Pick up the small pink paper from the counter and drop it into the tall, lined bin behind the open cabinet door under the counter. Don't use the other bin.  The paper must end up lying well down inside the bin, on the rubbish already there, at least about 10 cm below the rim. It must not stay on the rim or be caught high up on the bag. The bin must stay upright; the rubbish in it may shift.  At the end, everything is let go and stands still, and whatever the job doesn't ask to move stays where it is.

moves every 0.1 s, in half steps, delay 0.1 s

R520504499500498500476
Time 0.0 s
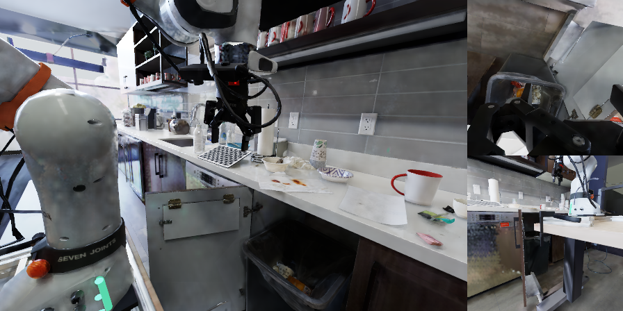C513 R499523361497599511419491557089e398444293

R539508496498494500476
R570514495498490500479
R592516493496486497489
R594514493496486499500
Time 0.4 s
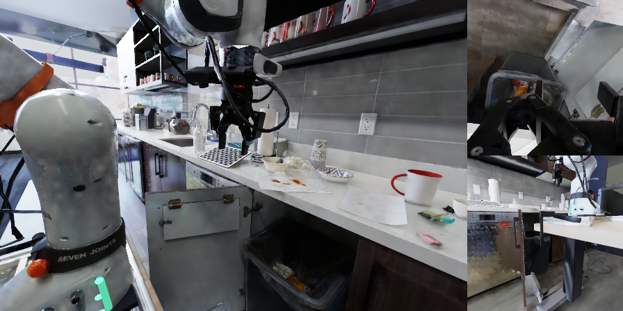C513 R503525360497599511417492556065e401442295

R600516494496486499500
R604516495494484499500
R610516496494484499500
R584510497494486499500
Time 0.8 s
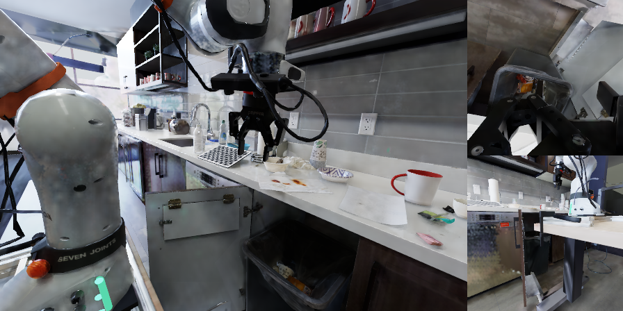C513 R515528359497599510414492551064e412435301

R585512498494486499500
R591512499496486499500
R604514497496484497500
R584510497496488497500
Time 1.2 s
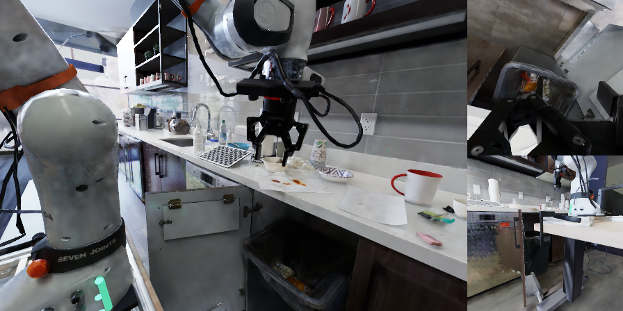C513 R526530358497600509411493546064e422431307

R585512498496488499500
R591512501496486499500
R603514503498484498500
R582510505500488498500
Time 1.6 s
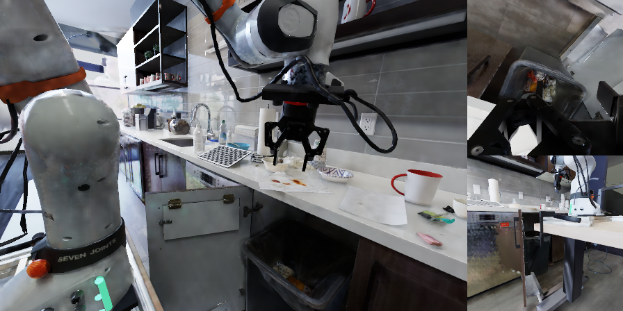C513 R538532357497600506409495541064e432429313

R586512504498488500500
R590514505498486500500
R603514503498486498500
R583510503498488498500
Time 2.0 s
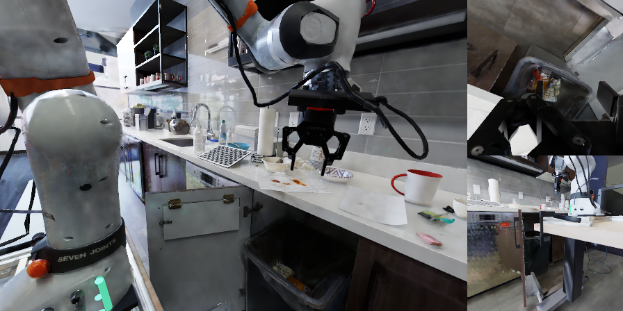C513 R548534356497600505407496536064e442428320

R587512502498488498500
R593514503498486498500
R605514501498486498500
R585510502498490498500
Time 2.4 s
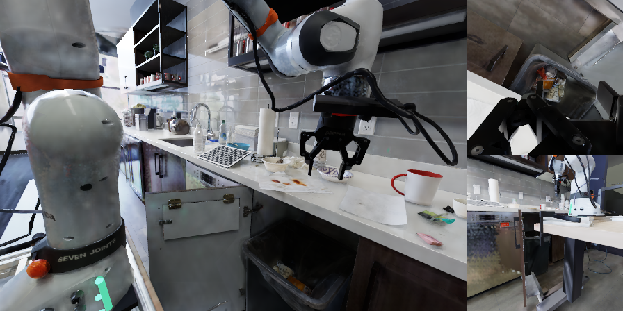C513 R559537356497600505405496530064e451429328

R589514500498488498500
R593514499498486498500
R604514497498484498500
R584510494496488499500
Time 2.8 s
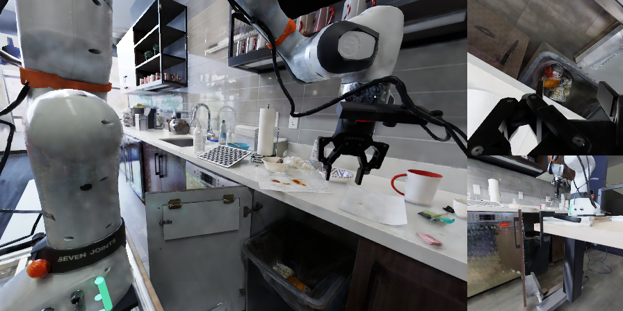C513 R571539356499600504403498525064e460432336

R586514494496490499500
R588514494498488502500
R598516496498486502500
R576510496498488502500
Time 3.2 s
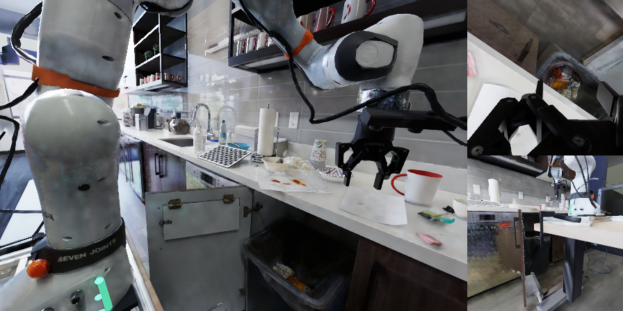C513 R582542355500600502402500520064e469437343

R580516497498488502500
R583520499500488502500
R595524499500486502500
R575518500500490502500
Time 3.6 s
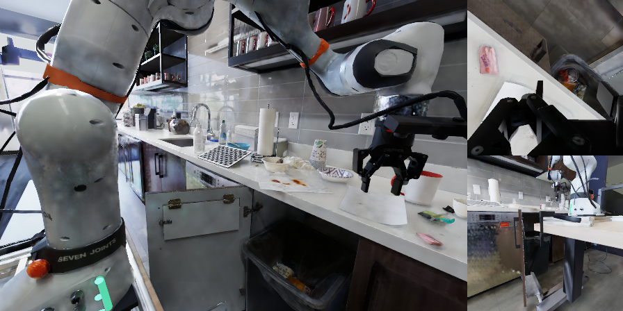C513 R593545354500600501401500515064e478443348

R577526498500490502500
R581532501500488502500
R585532502502488502500
R571526501502490502500
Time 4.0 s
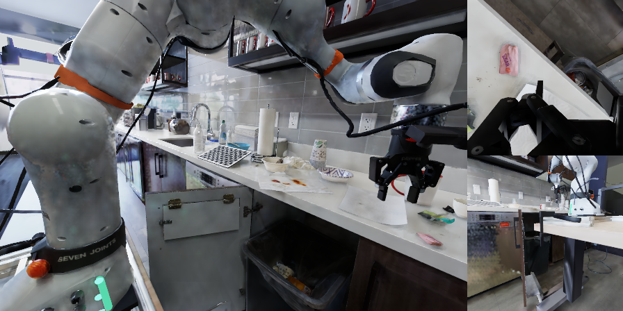C513 R603549353501600500401501510064e487451350

R561530502502492502500
R550530504502494502500
R543528507
R537524506
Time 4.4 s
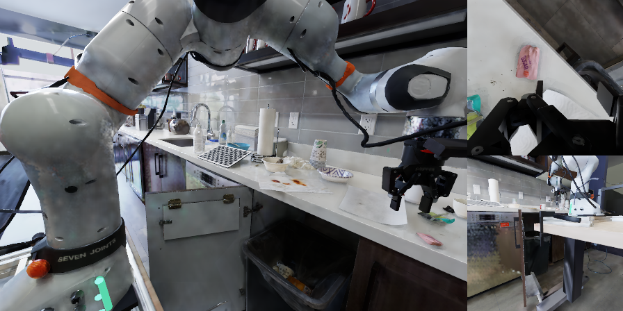C513 R611555352500600499400500508064e494458351

R532518505
R528512505
R524508504
R521508506504496501500
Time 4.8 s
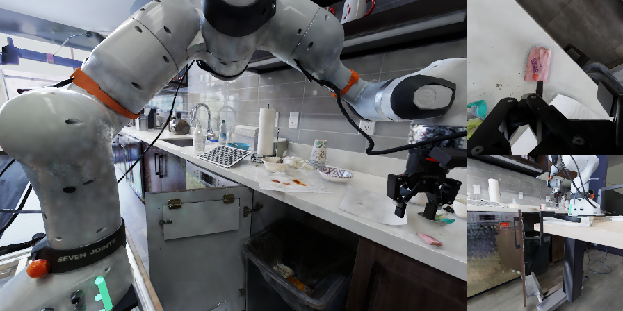C513 R615559352500600498400500507064e498463351

R519508505
R519508505
R515504505
R511500506
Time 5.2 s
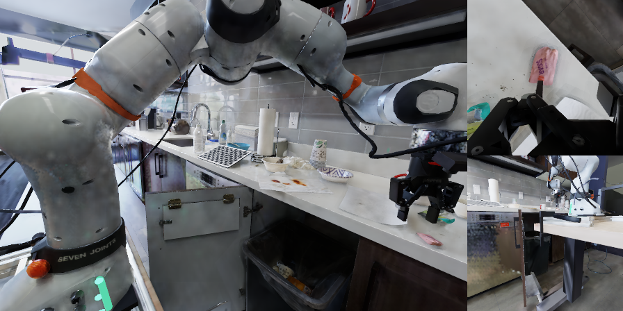C513 R617561352500600498400500506064e499466351

R509496506
R507492507
R507492505
R505492505
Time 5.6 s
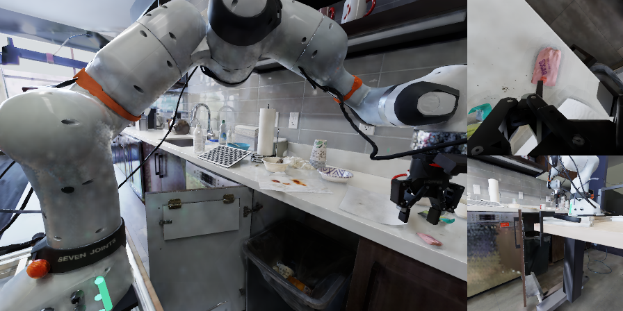C513 R617562352500600498400501506064e500466351

R504494503
R504498503
hold
hold
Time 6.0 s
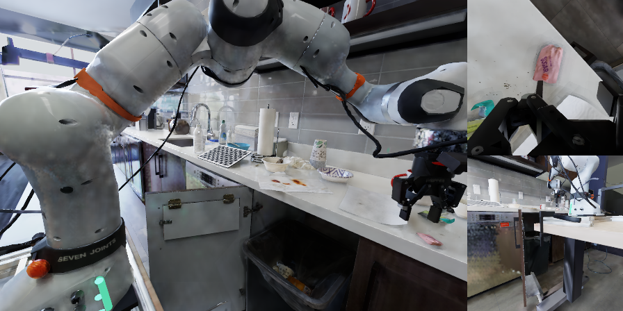C513 R618561353500600500400500506064e501467350

hold
hold
hold
hold
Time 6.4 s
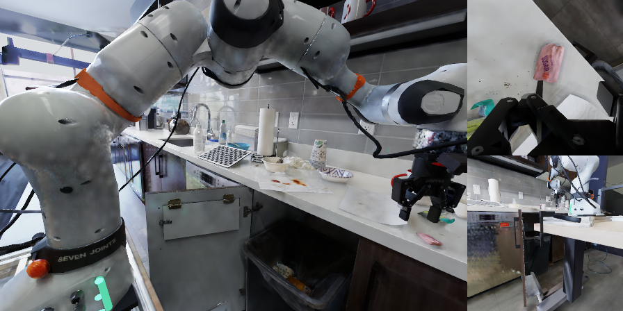C513 R618561353500600500400500505064e501468350

hold
R503502492500504500500
R506504487500508500500
R516510476500516500500
R524516467500524500500
R526526466498526500500
R525532470498524500500
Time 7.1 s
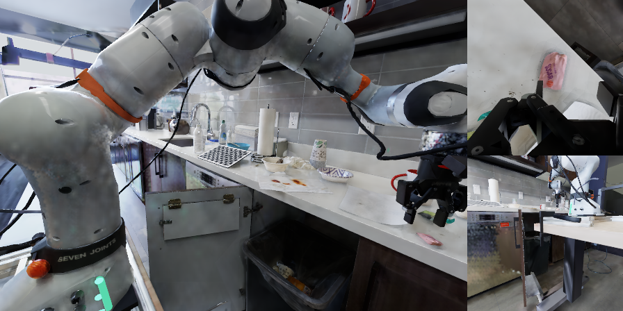C513 R620562350500600501401500511064e502469349

R522532477498520500500
R516522488498514500500
R511518496498510500500
R508516499498506500500
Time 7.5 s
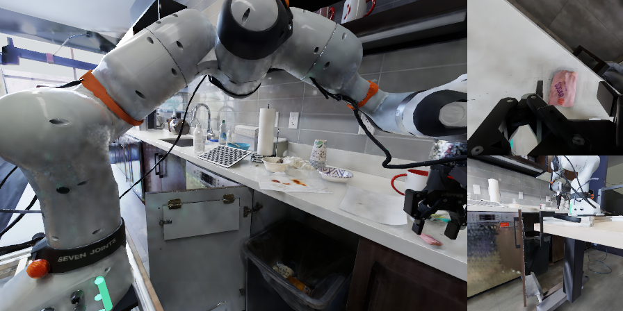C513 R622567346499600501402499519064e505473347

R506516501498506500500
R506518501498506500500
R506520499498506498500
R506520499498506498500
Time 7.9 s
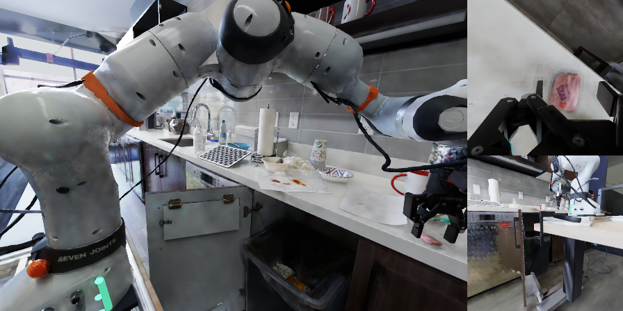C513 R622569346499600501402499519064e506475347

R506514499498506498500
R508508499499506496500
R510504500499504496500
R510502500499504496500
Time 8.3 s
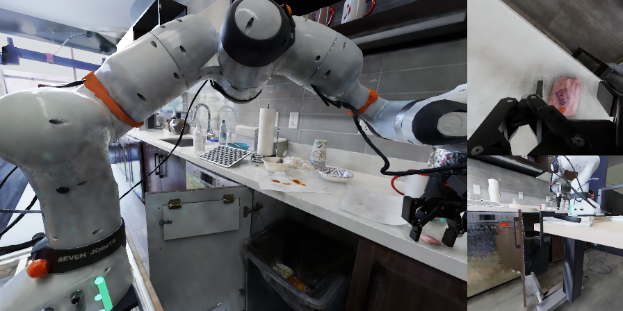C513 R622571346498600500402498519064e506476348

R510502500499504496500
R510502500499504496500
R510502500499504496500
R506502499
hold
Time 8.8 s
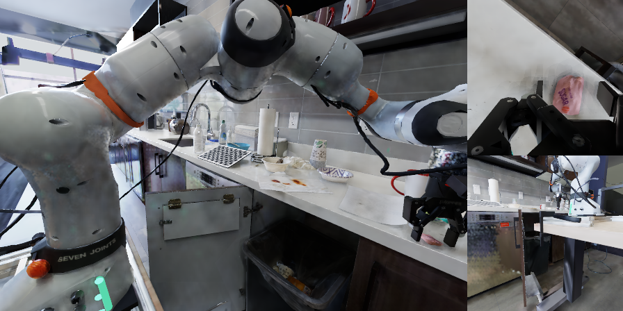C513 R623571346499600500402499521064e506476348

hold
hold
hold
R498498500500500500460
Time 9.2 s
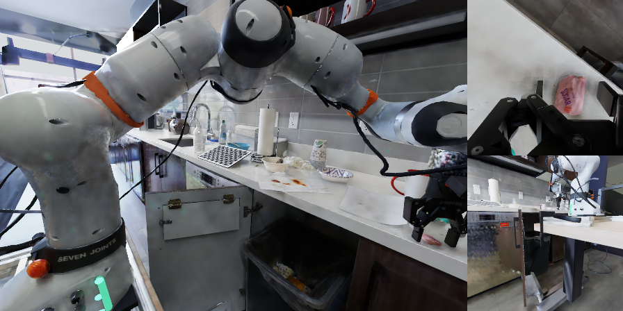C513 R623571346500600500402500521064e506476348

R498498500500500500460
R498498500500500500460
R498500500500500500460
R496502497500500502460
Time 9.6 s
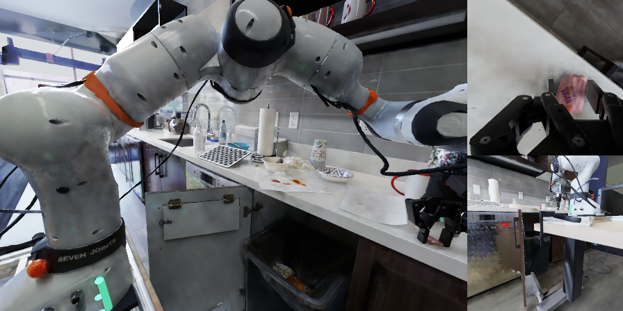C513 R623571346500600500402500521036e506476348

R494498499500500502469
R494498497500500502472
R494500497500500502473
R494486497500500502473
R494474497
R487450492
R480430487
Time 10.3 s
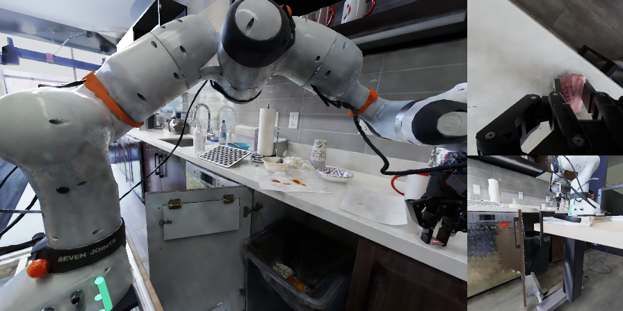C513 R624570346501600500402501522028e506475348

R478436486
R473450490
R473472492
R473486493499500506490
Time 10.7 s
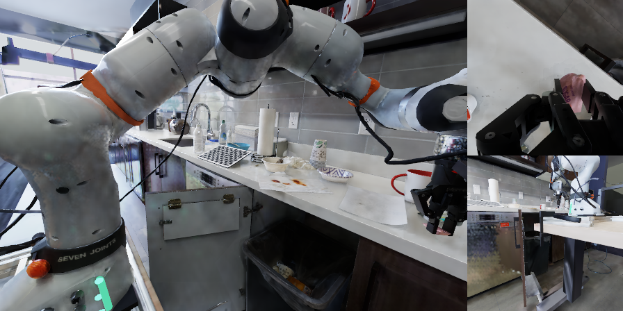C513 R624563346502600501402502522028e505473347

R473492493499500506490
R475492494
R478488496
R484488499
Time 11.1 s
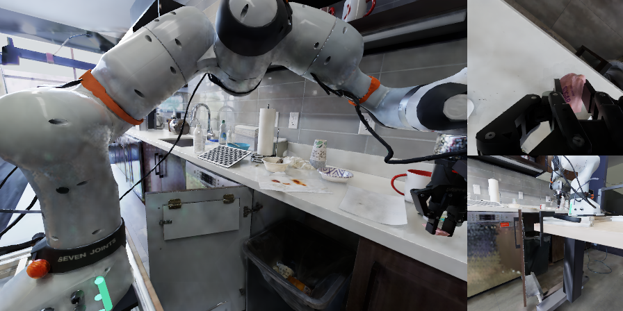C513 R623563345501600500402501522028e504471347

R489492502
R496496501
hold
R502504498
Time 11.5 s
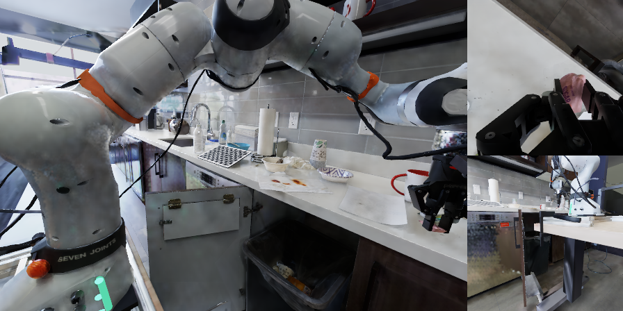C513 R621561345500600501402500522028e503469347

R503504496
R504502499
R506502499
R506502501
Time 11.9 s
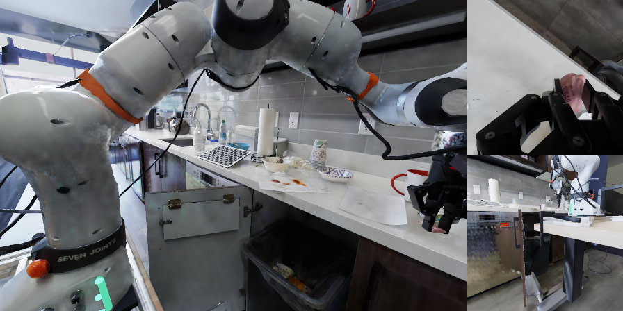C513 R620561345499600500402499522028e503469347

R506502501
R506502501
R506502501
R506502499
R506502499
R506502499
R506502499
R506502499
R506502499
R504502499
R504502499
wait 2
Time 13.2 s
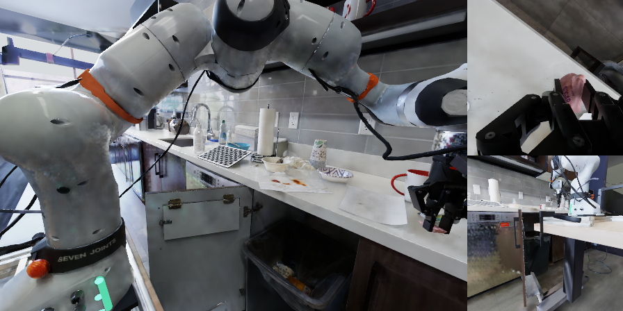C513 R621561345500600500402500521028e503470347

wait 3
R480500509500506498490
R461500516499512496490
R433498527497520491490
R404494539497526491490
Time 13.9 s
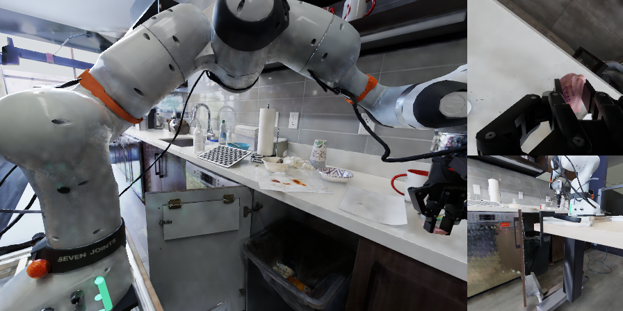C513 R621562345502600499403502523028e502469348

R392488543497526491490
R377484543499528492490
R370484539499530492490
R364488537499532492490
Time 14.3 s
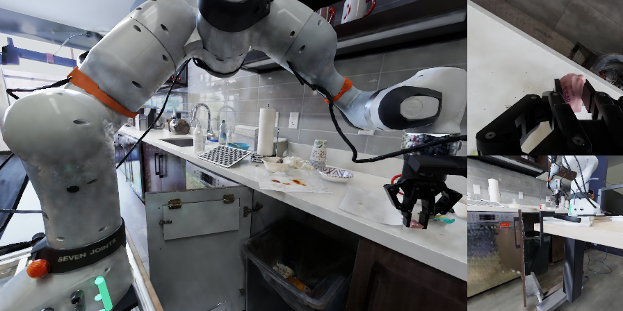C513 R613562351507600496406508534028e494460354

R386490526501524494490
R386492528501524494490
R384492528501526492490
R377492533500530490490
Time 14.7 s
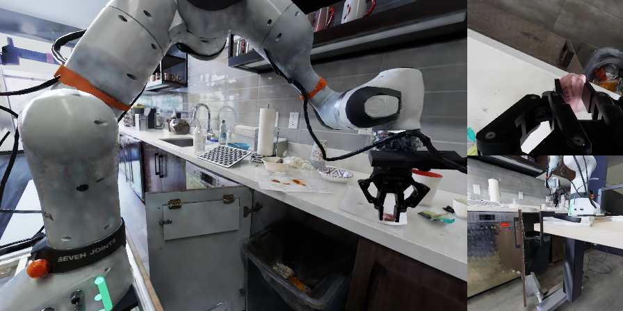C513 R601562356511599493412513545028e484450356

R394492529501524492490
R391496535503524492490
R389498534504526490490
R380502537504530488490
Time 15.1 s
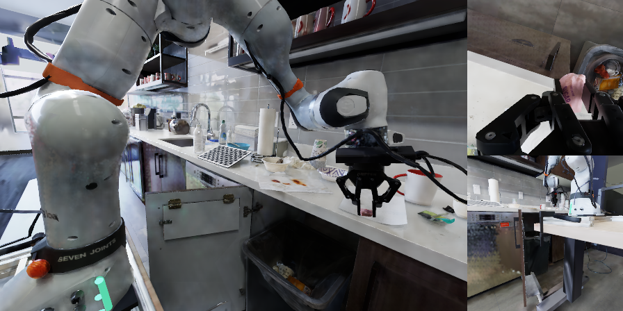C513 R590561360515598489418519555028e475444356

R399502532505522493490
R399512536510524491490
R401522536510526487490
R401528536510528486490
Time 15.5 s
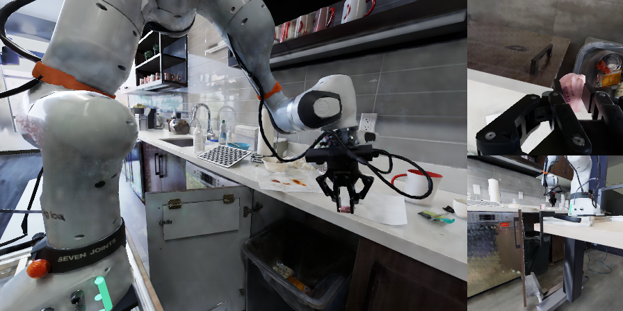C513 R579562365520597487427523564028e467440356

R399542544515528482490
R403552549519530481490
R414552541519526483490
R423560538521524483490
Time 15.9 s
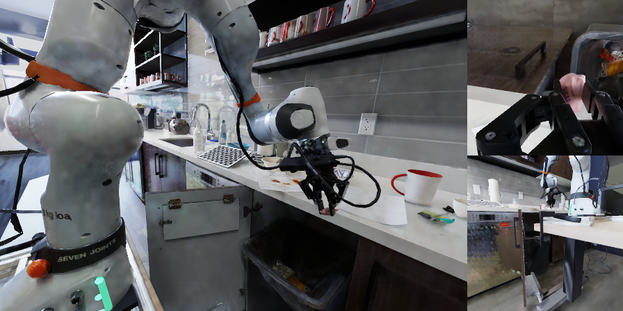C513 R570569371528595488439527575028e462438357

R433568536523524482490
R446568530521522483490
R452580531521522483490
R460586534521524481490
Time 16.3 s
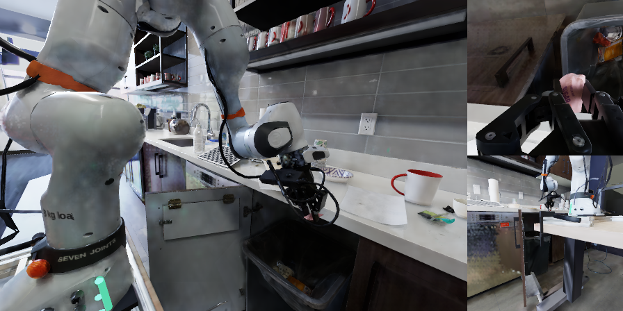C513 R563577377537593495450525583028e462440361

R465586529521522481490
R471590530523522485490
R476594533522520487490
R480594535524520490490
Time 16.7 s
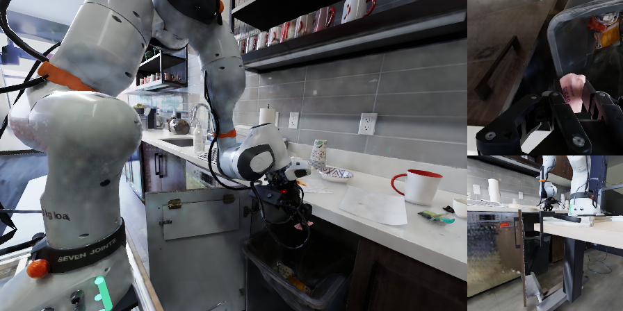C513 R559589383545589500459520589028e467447369

R488568526517516493490
R494568534519514495490
R499570542521512497490
R502578551524512500490
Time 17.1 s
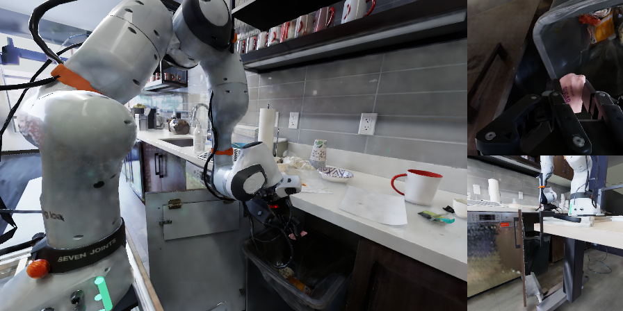C513 R557600387549587505466514593028e475456375

R502564537518510501490
R506566539518508503490
R508568548519506505490
R511574558523504508490
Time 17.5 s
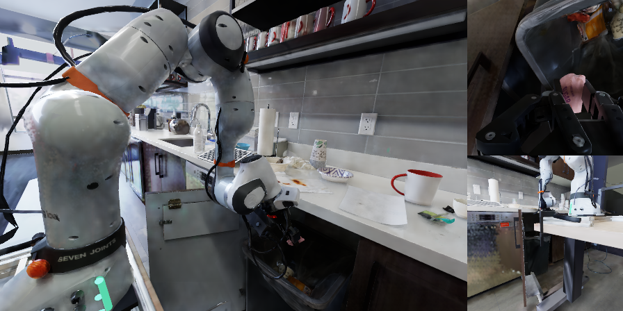C513 R559610393549587510470506595028e483465376

R509558546519502507490
R511562546519502507490
R512566551521502509490
R512574561522502512490
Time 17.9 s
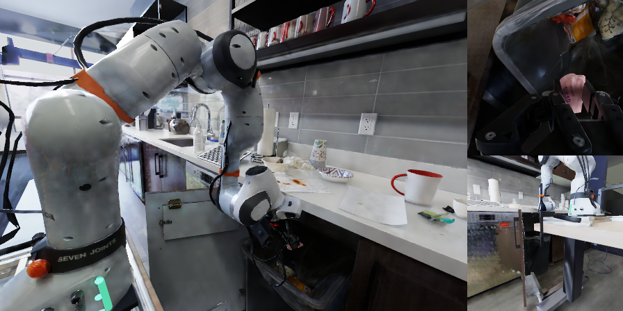C513 R561620399546587517470498595028e491473374

R508558550519502509490
R510562548519502509490
R511564555521502509490
R510568562522502512490
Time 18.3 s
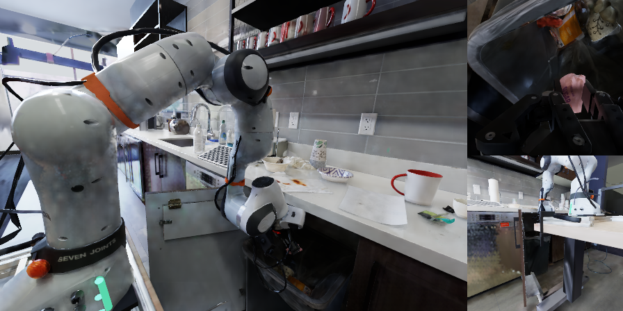C513 R563629405542588524470489595028e498482371

R510558552519502509490
R509554546517502509490
R505548541514502510490
R503540541514502510490
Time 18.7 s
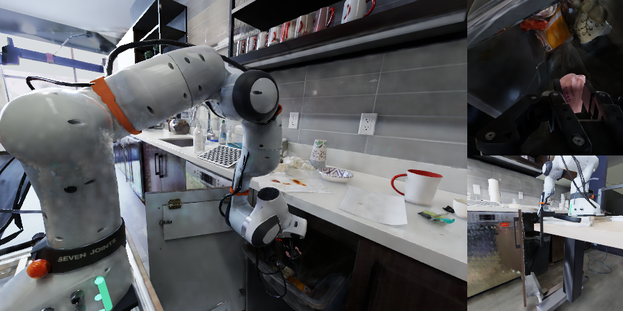C513 R565637411539587531471480594028e504492367

R502534537513502510490
R501528533511500508490
R497524528509500508490
R494520525507500507490
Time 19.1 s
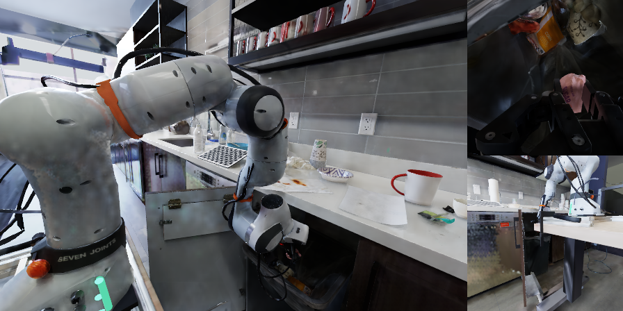C513 R567642415538586535471475592028e507498363

R494518525507502509490
R492518525505502509490
R492516525507500509490
R491512521505500507490
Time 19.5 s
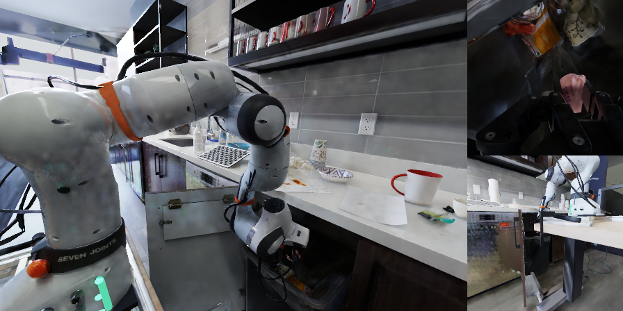C513 R568645417536586537471473592028e508502362

R491506515505500507490
R490504511503502507490
R488500512503500507490
R486498512501500506490
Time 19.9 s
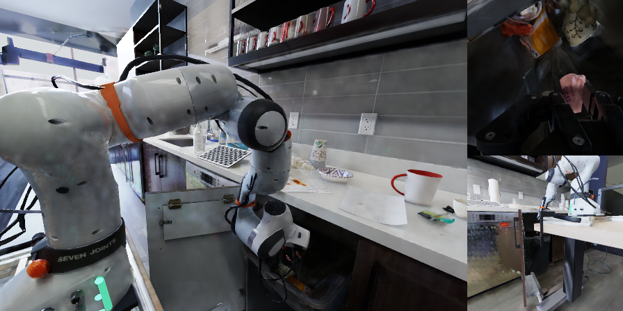C513 R568647418536585538472471591028e509504361

R486498512501500506490
R489498508
R491496505
R496496501
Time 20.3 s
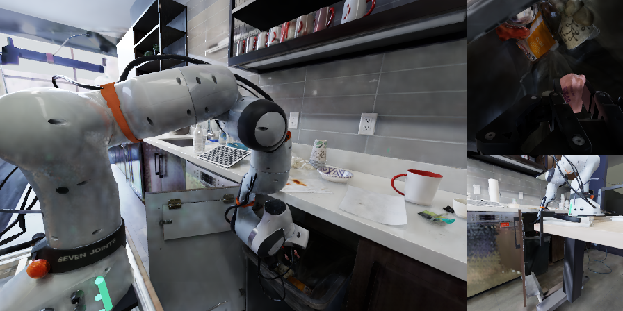C513 R567647419534586539472470591028e509504361

R498496498
R498494498
R500494498
R498494498
R498496500
R496496497
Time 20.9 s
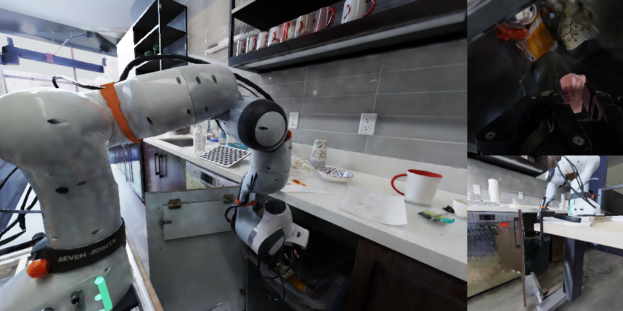C513 R567647420534586539472470591028e509504360

R496498497
R496498497
R496500497
hold
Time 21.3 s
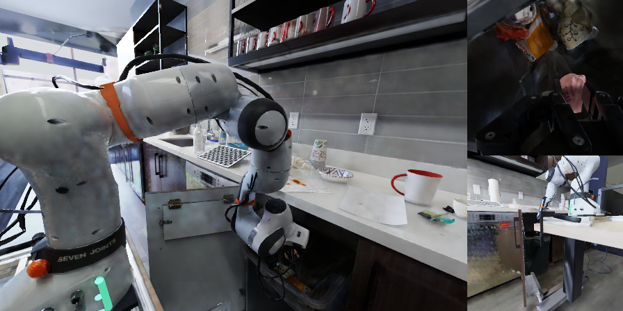C513 R567646420534586538472470591028e509503360

hold
hold
hold
hold
R500500500500500500539
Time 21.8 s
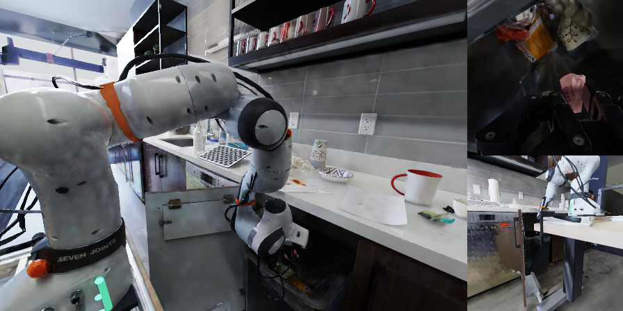C513 R566646419534586538472470591028e509503360

R500500500500500500539
R500500500500500500539
R500500500500500500530
R500500500500500500520
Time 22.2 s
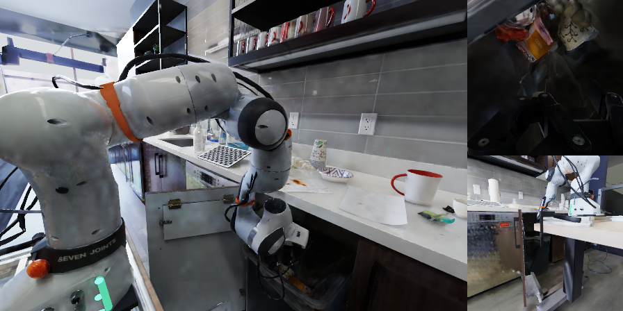C513 R567646419534586538472470591051e509503360

R500500500500500500511
R490484488496500499500
R482470477494500499500
R465442454486500498500
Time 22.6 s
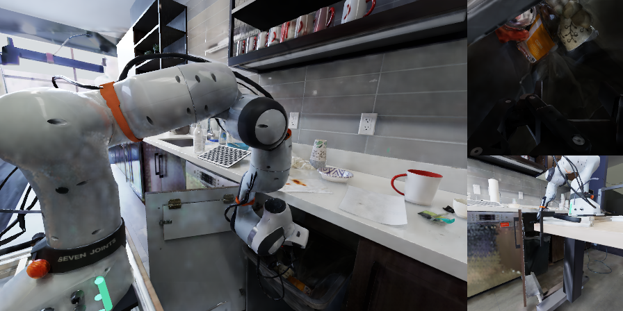C513 R566646419533586538472470591067e508501361

R452420437481502495500
R437396425477502494500
R426380419473500493500
R421370412473500493500
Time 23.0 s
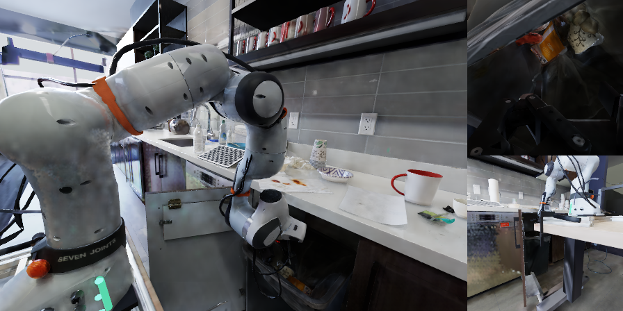C513 R560637410534589531473478594067e504489364

R420364408471500493500
R428358407472500499500
R438354411471498505500
R461346419471500518500
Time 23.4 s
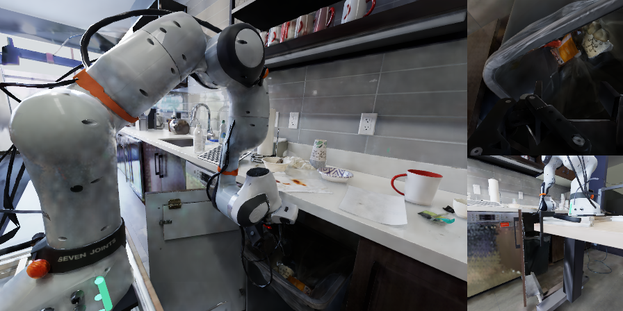C513 R550620398534592518474491596067e492468367

R482336426473500528500
R501342443476500533500
R517350458482500534500
R521380473487498528500
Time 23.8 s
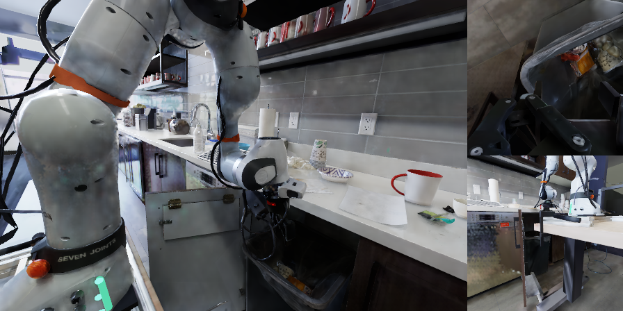C513 R547600386520598504477501597067e478447358

R527410486492498523500
R524450500496496513500
R520478511499496506500
R517496517
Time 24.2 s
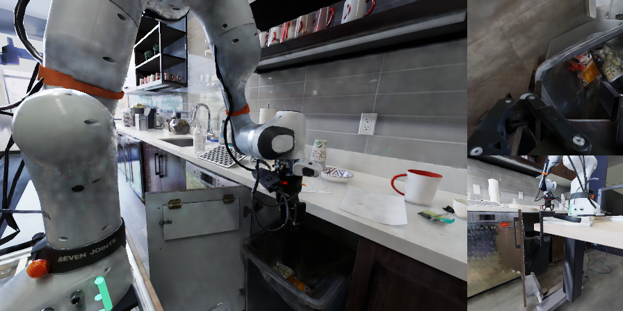C513 R548586381508600498478504597067e470439349

R517502519
R519502521
R519500521
R519502519
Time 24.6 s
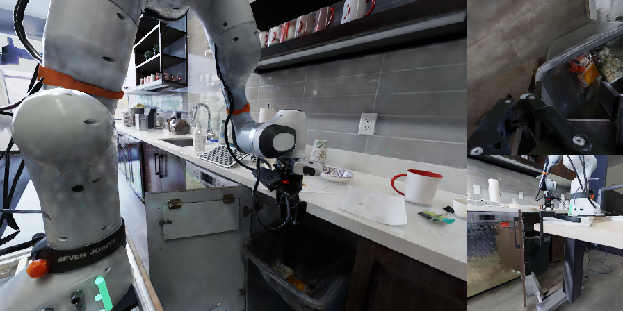C513 R548585381507600498477504597067e469438349

R516504515
R511506508
R506508503
R502504500
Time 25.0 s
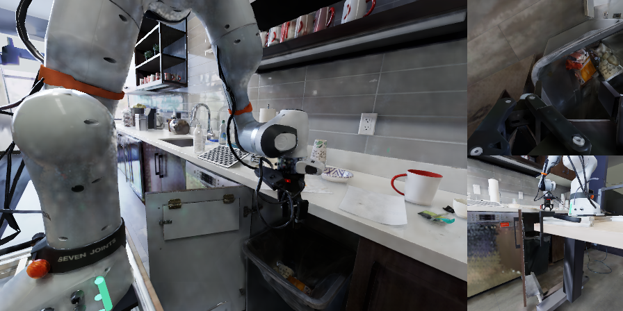C513 R550585383508600499476503597067e470439350

hold
hold
hold
hold
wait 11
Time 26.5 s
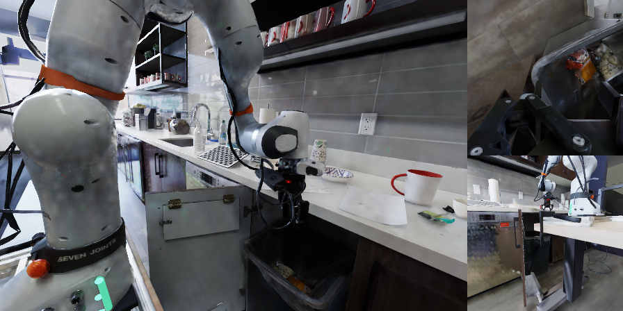C513 R550586384508600499476503597067e471440350

hold
R496500499
R496502499
R496502499
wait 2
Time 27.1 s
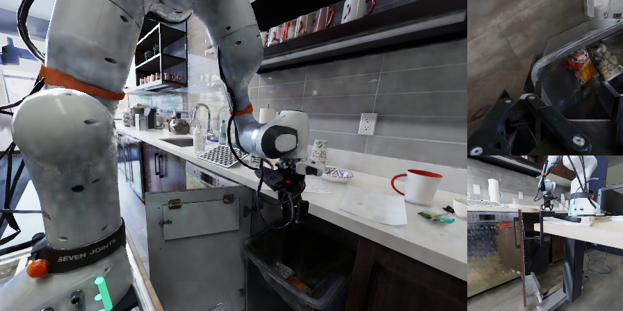C513 R550586383508600499476503597067e471439350

hold
hold
hold
hold
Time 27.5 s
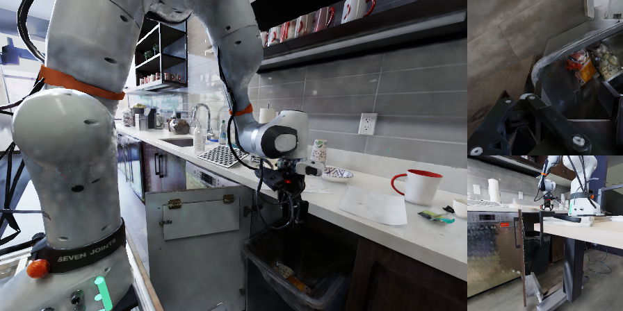C513 R550586383508600499476503597067e471439350

hold
hold
hold
hold
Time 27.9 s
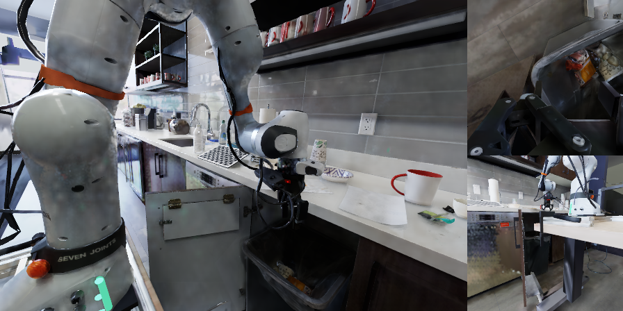C513 R550586384508600499475503597067e471439350

hold
hold
hold
hold
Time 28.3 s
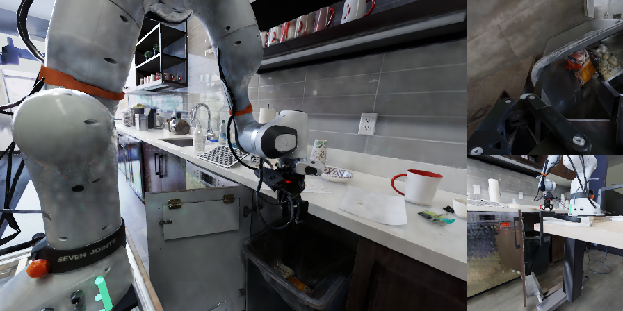C513 R550586384508600499475503597067e471439350

done
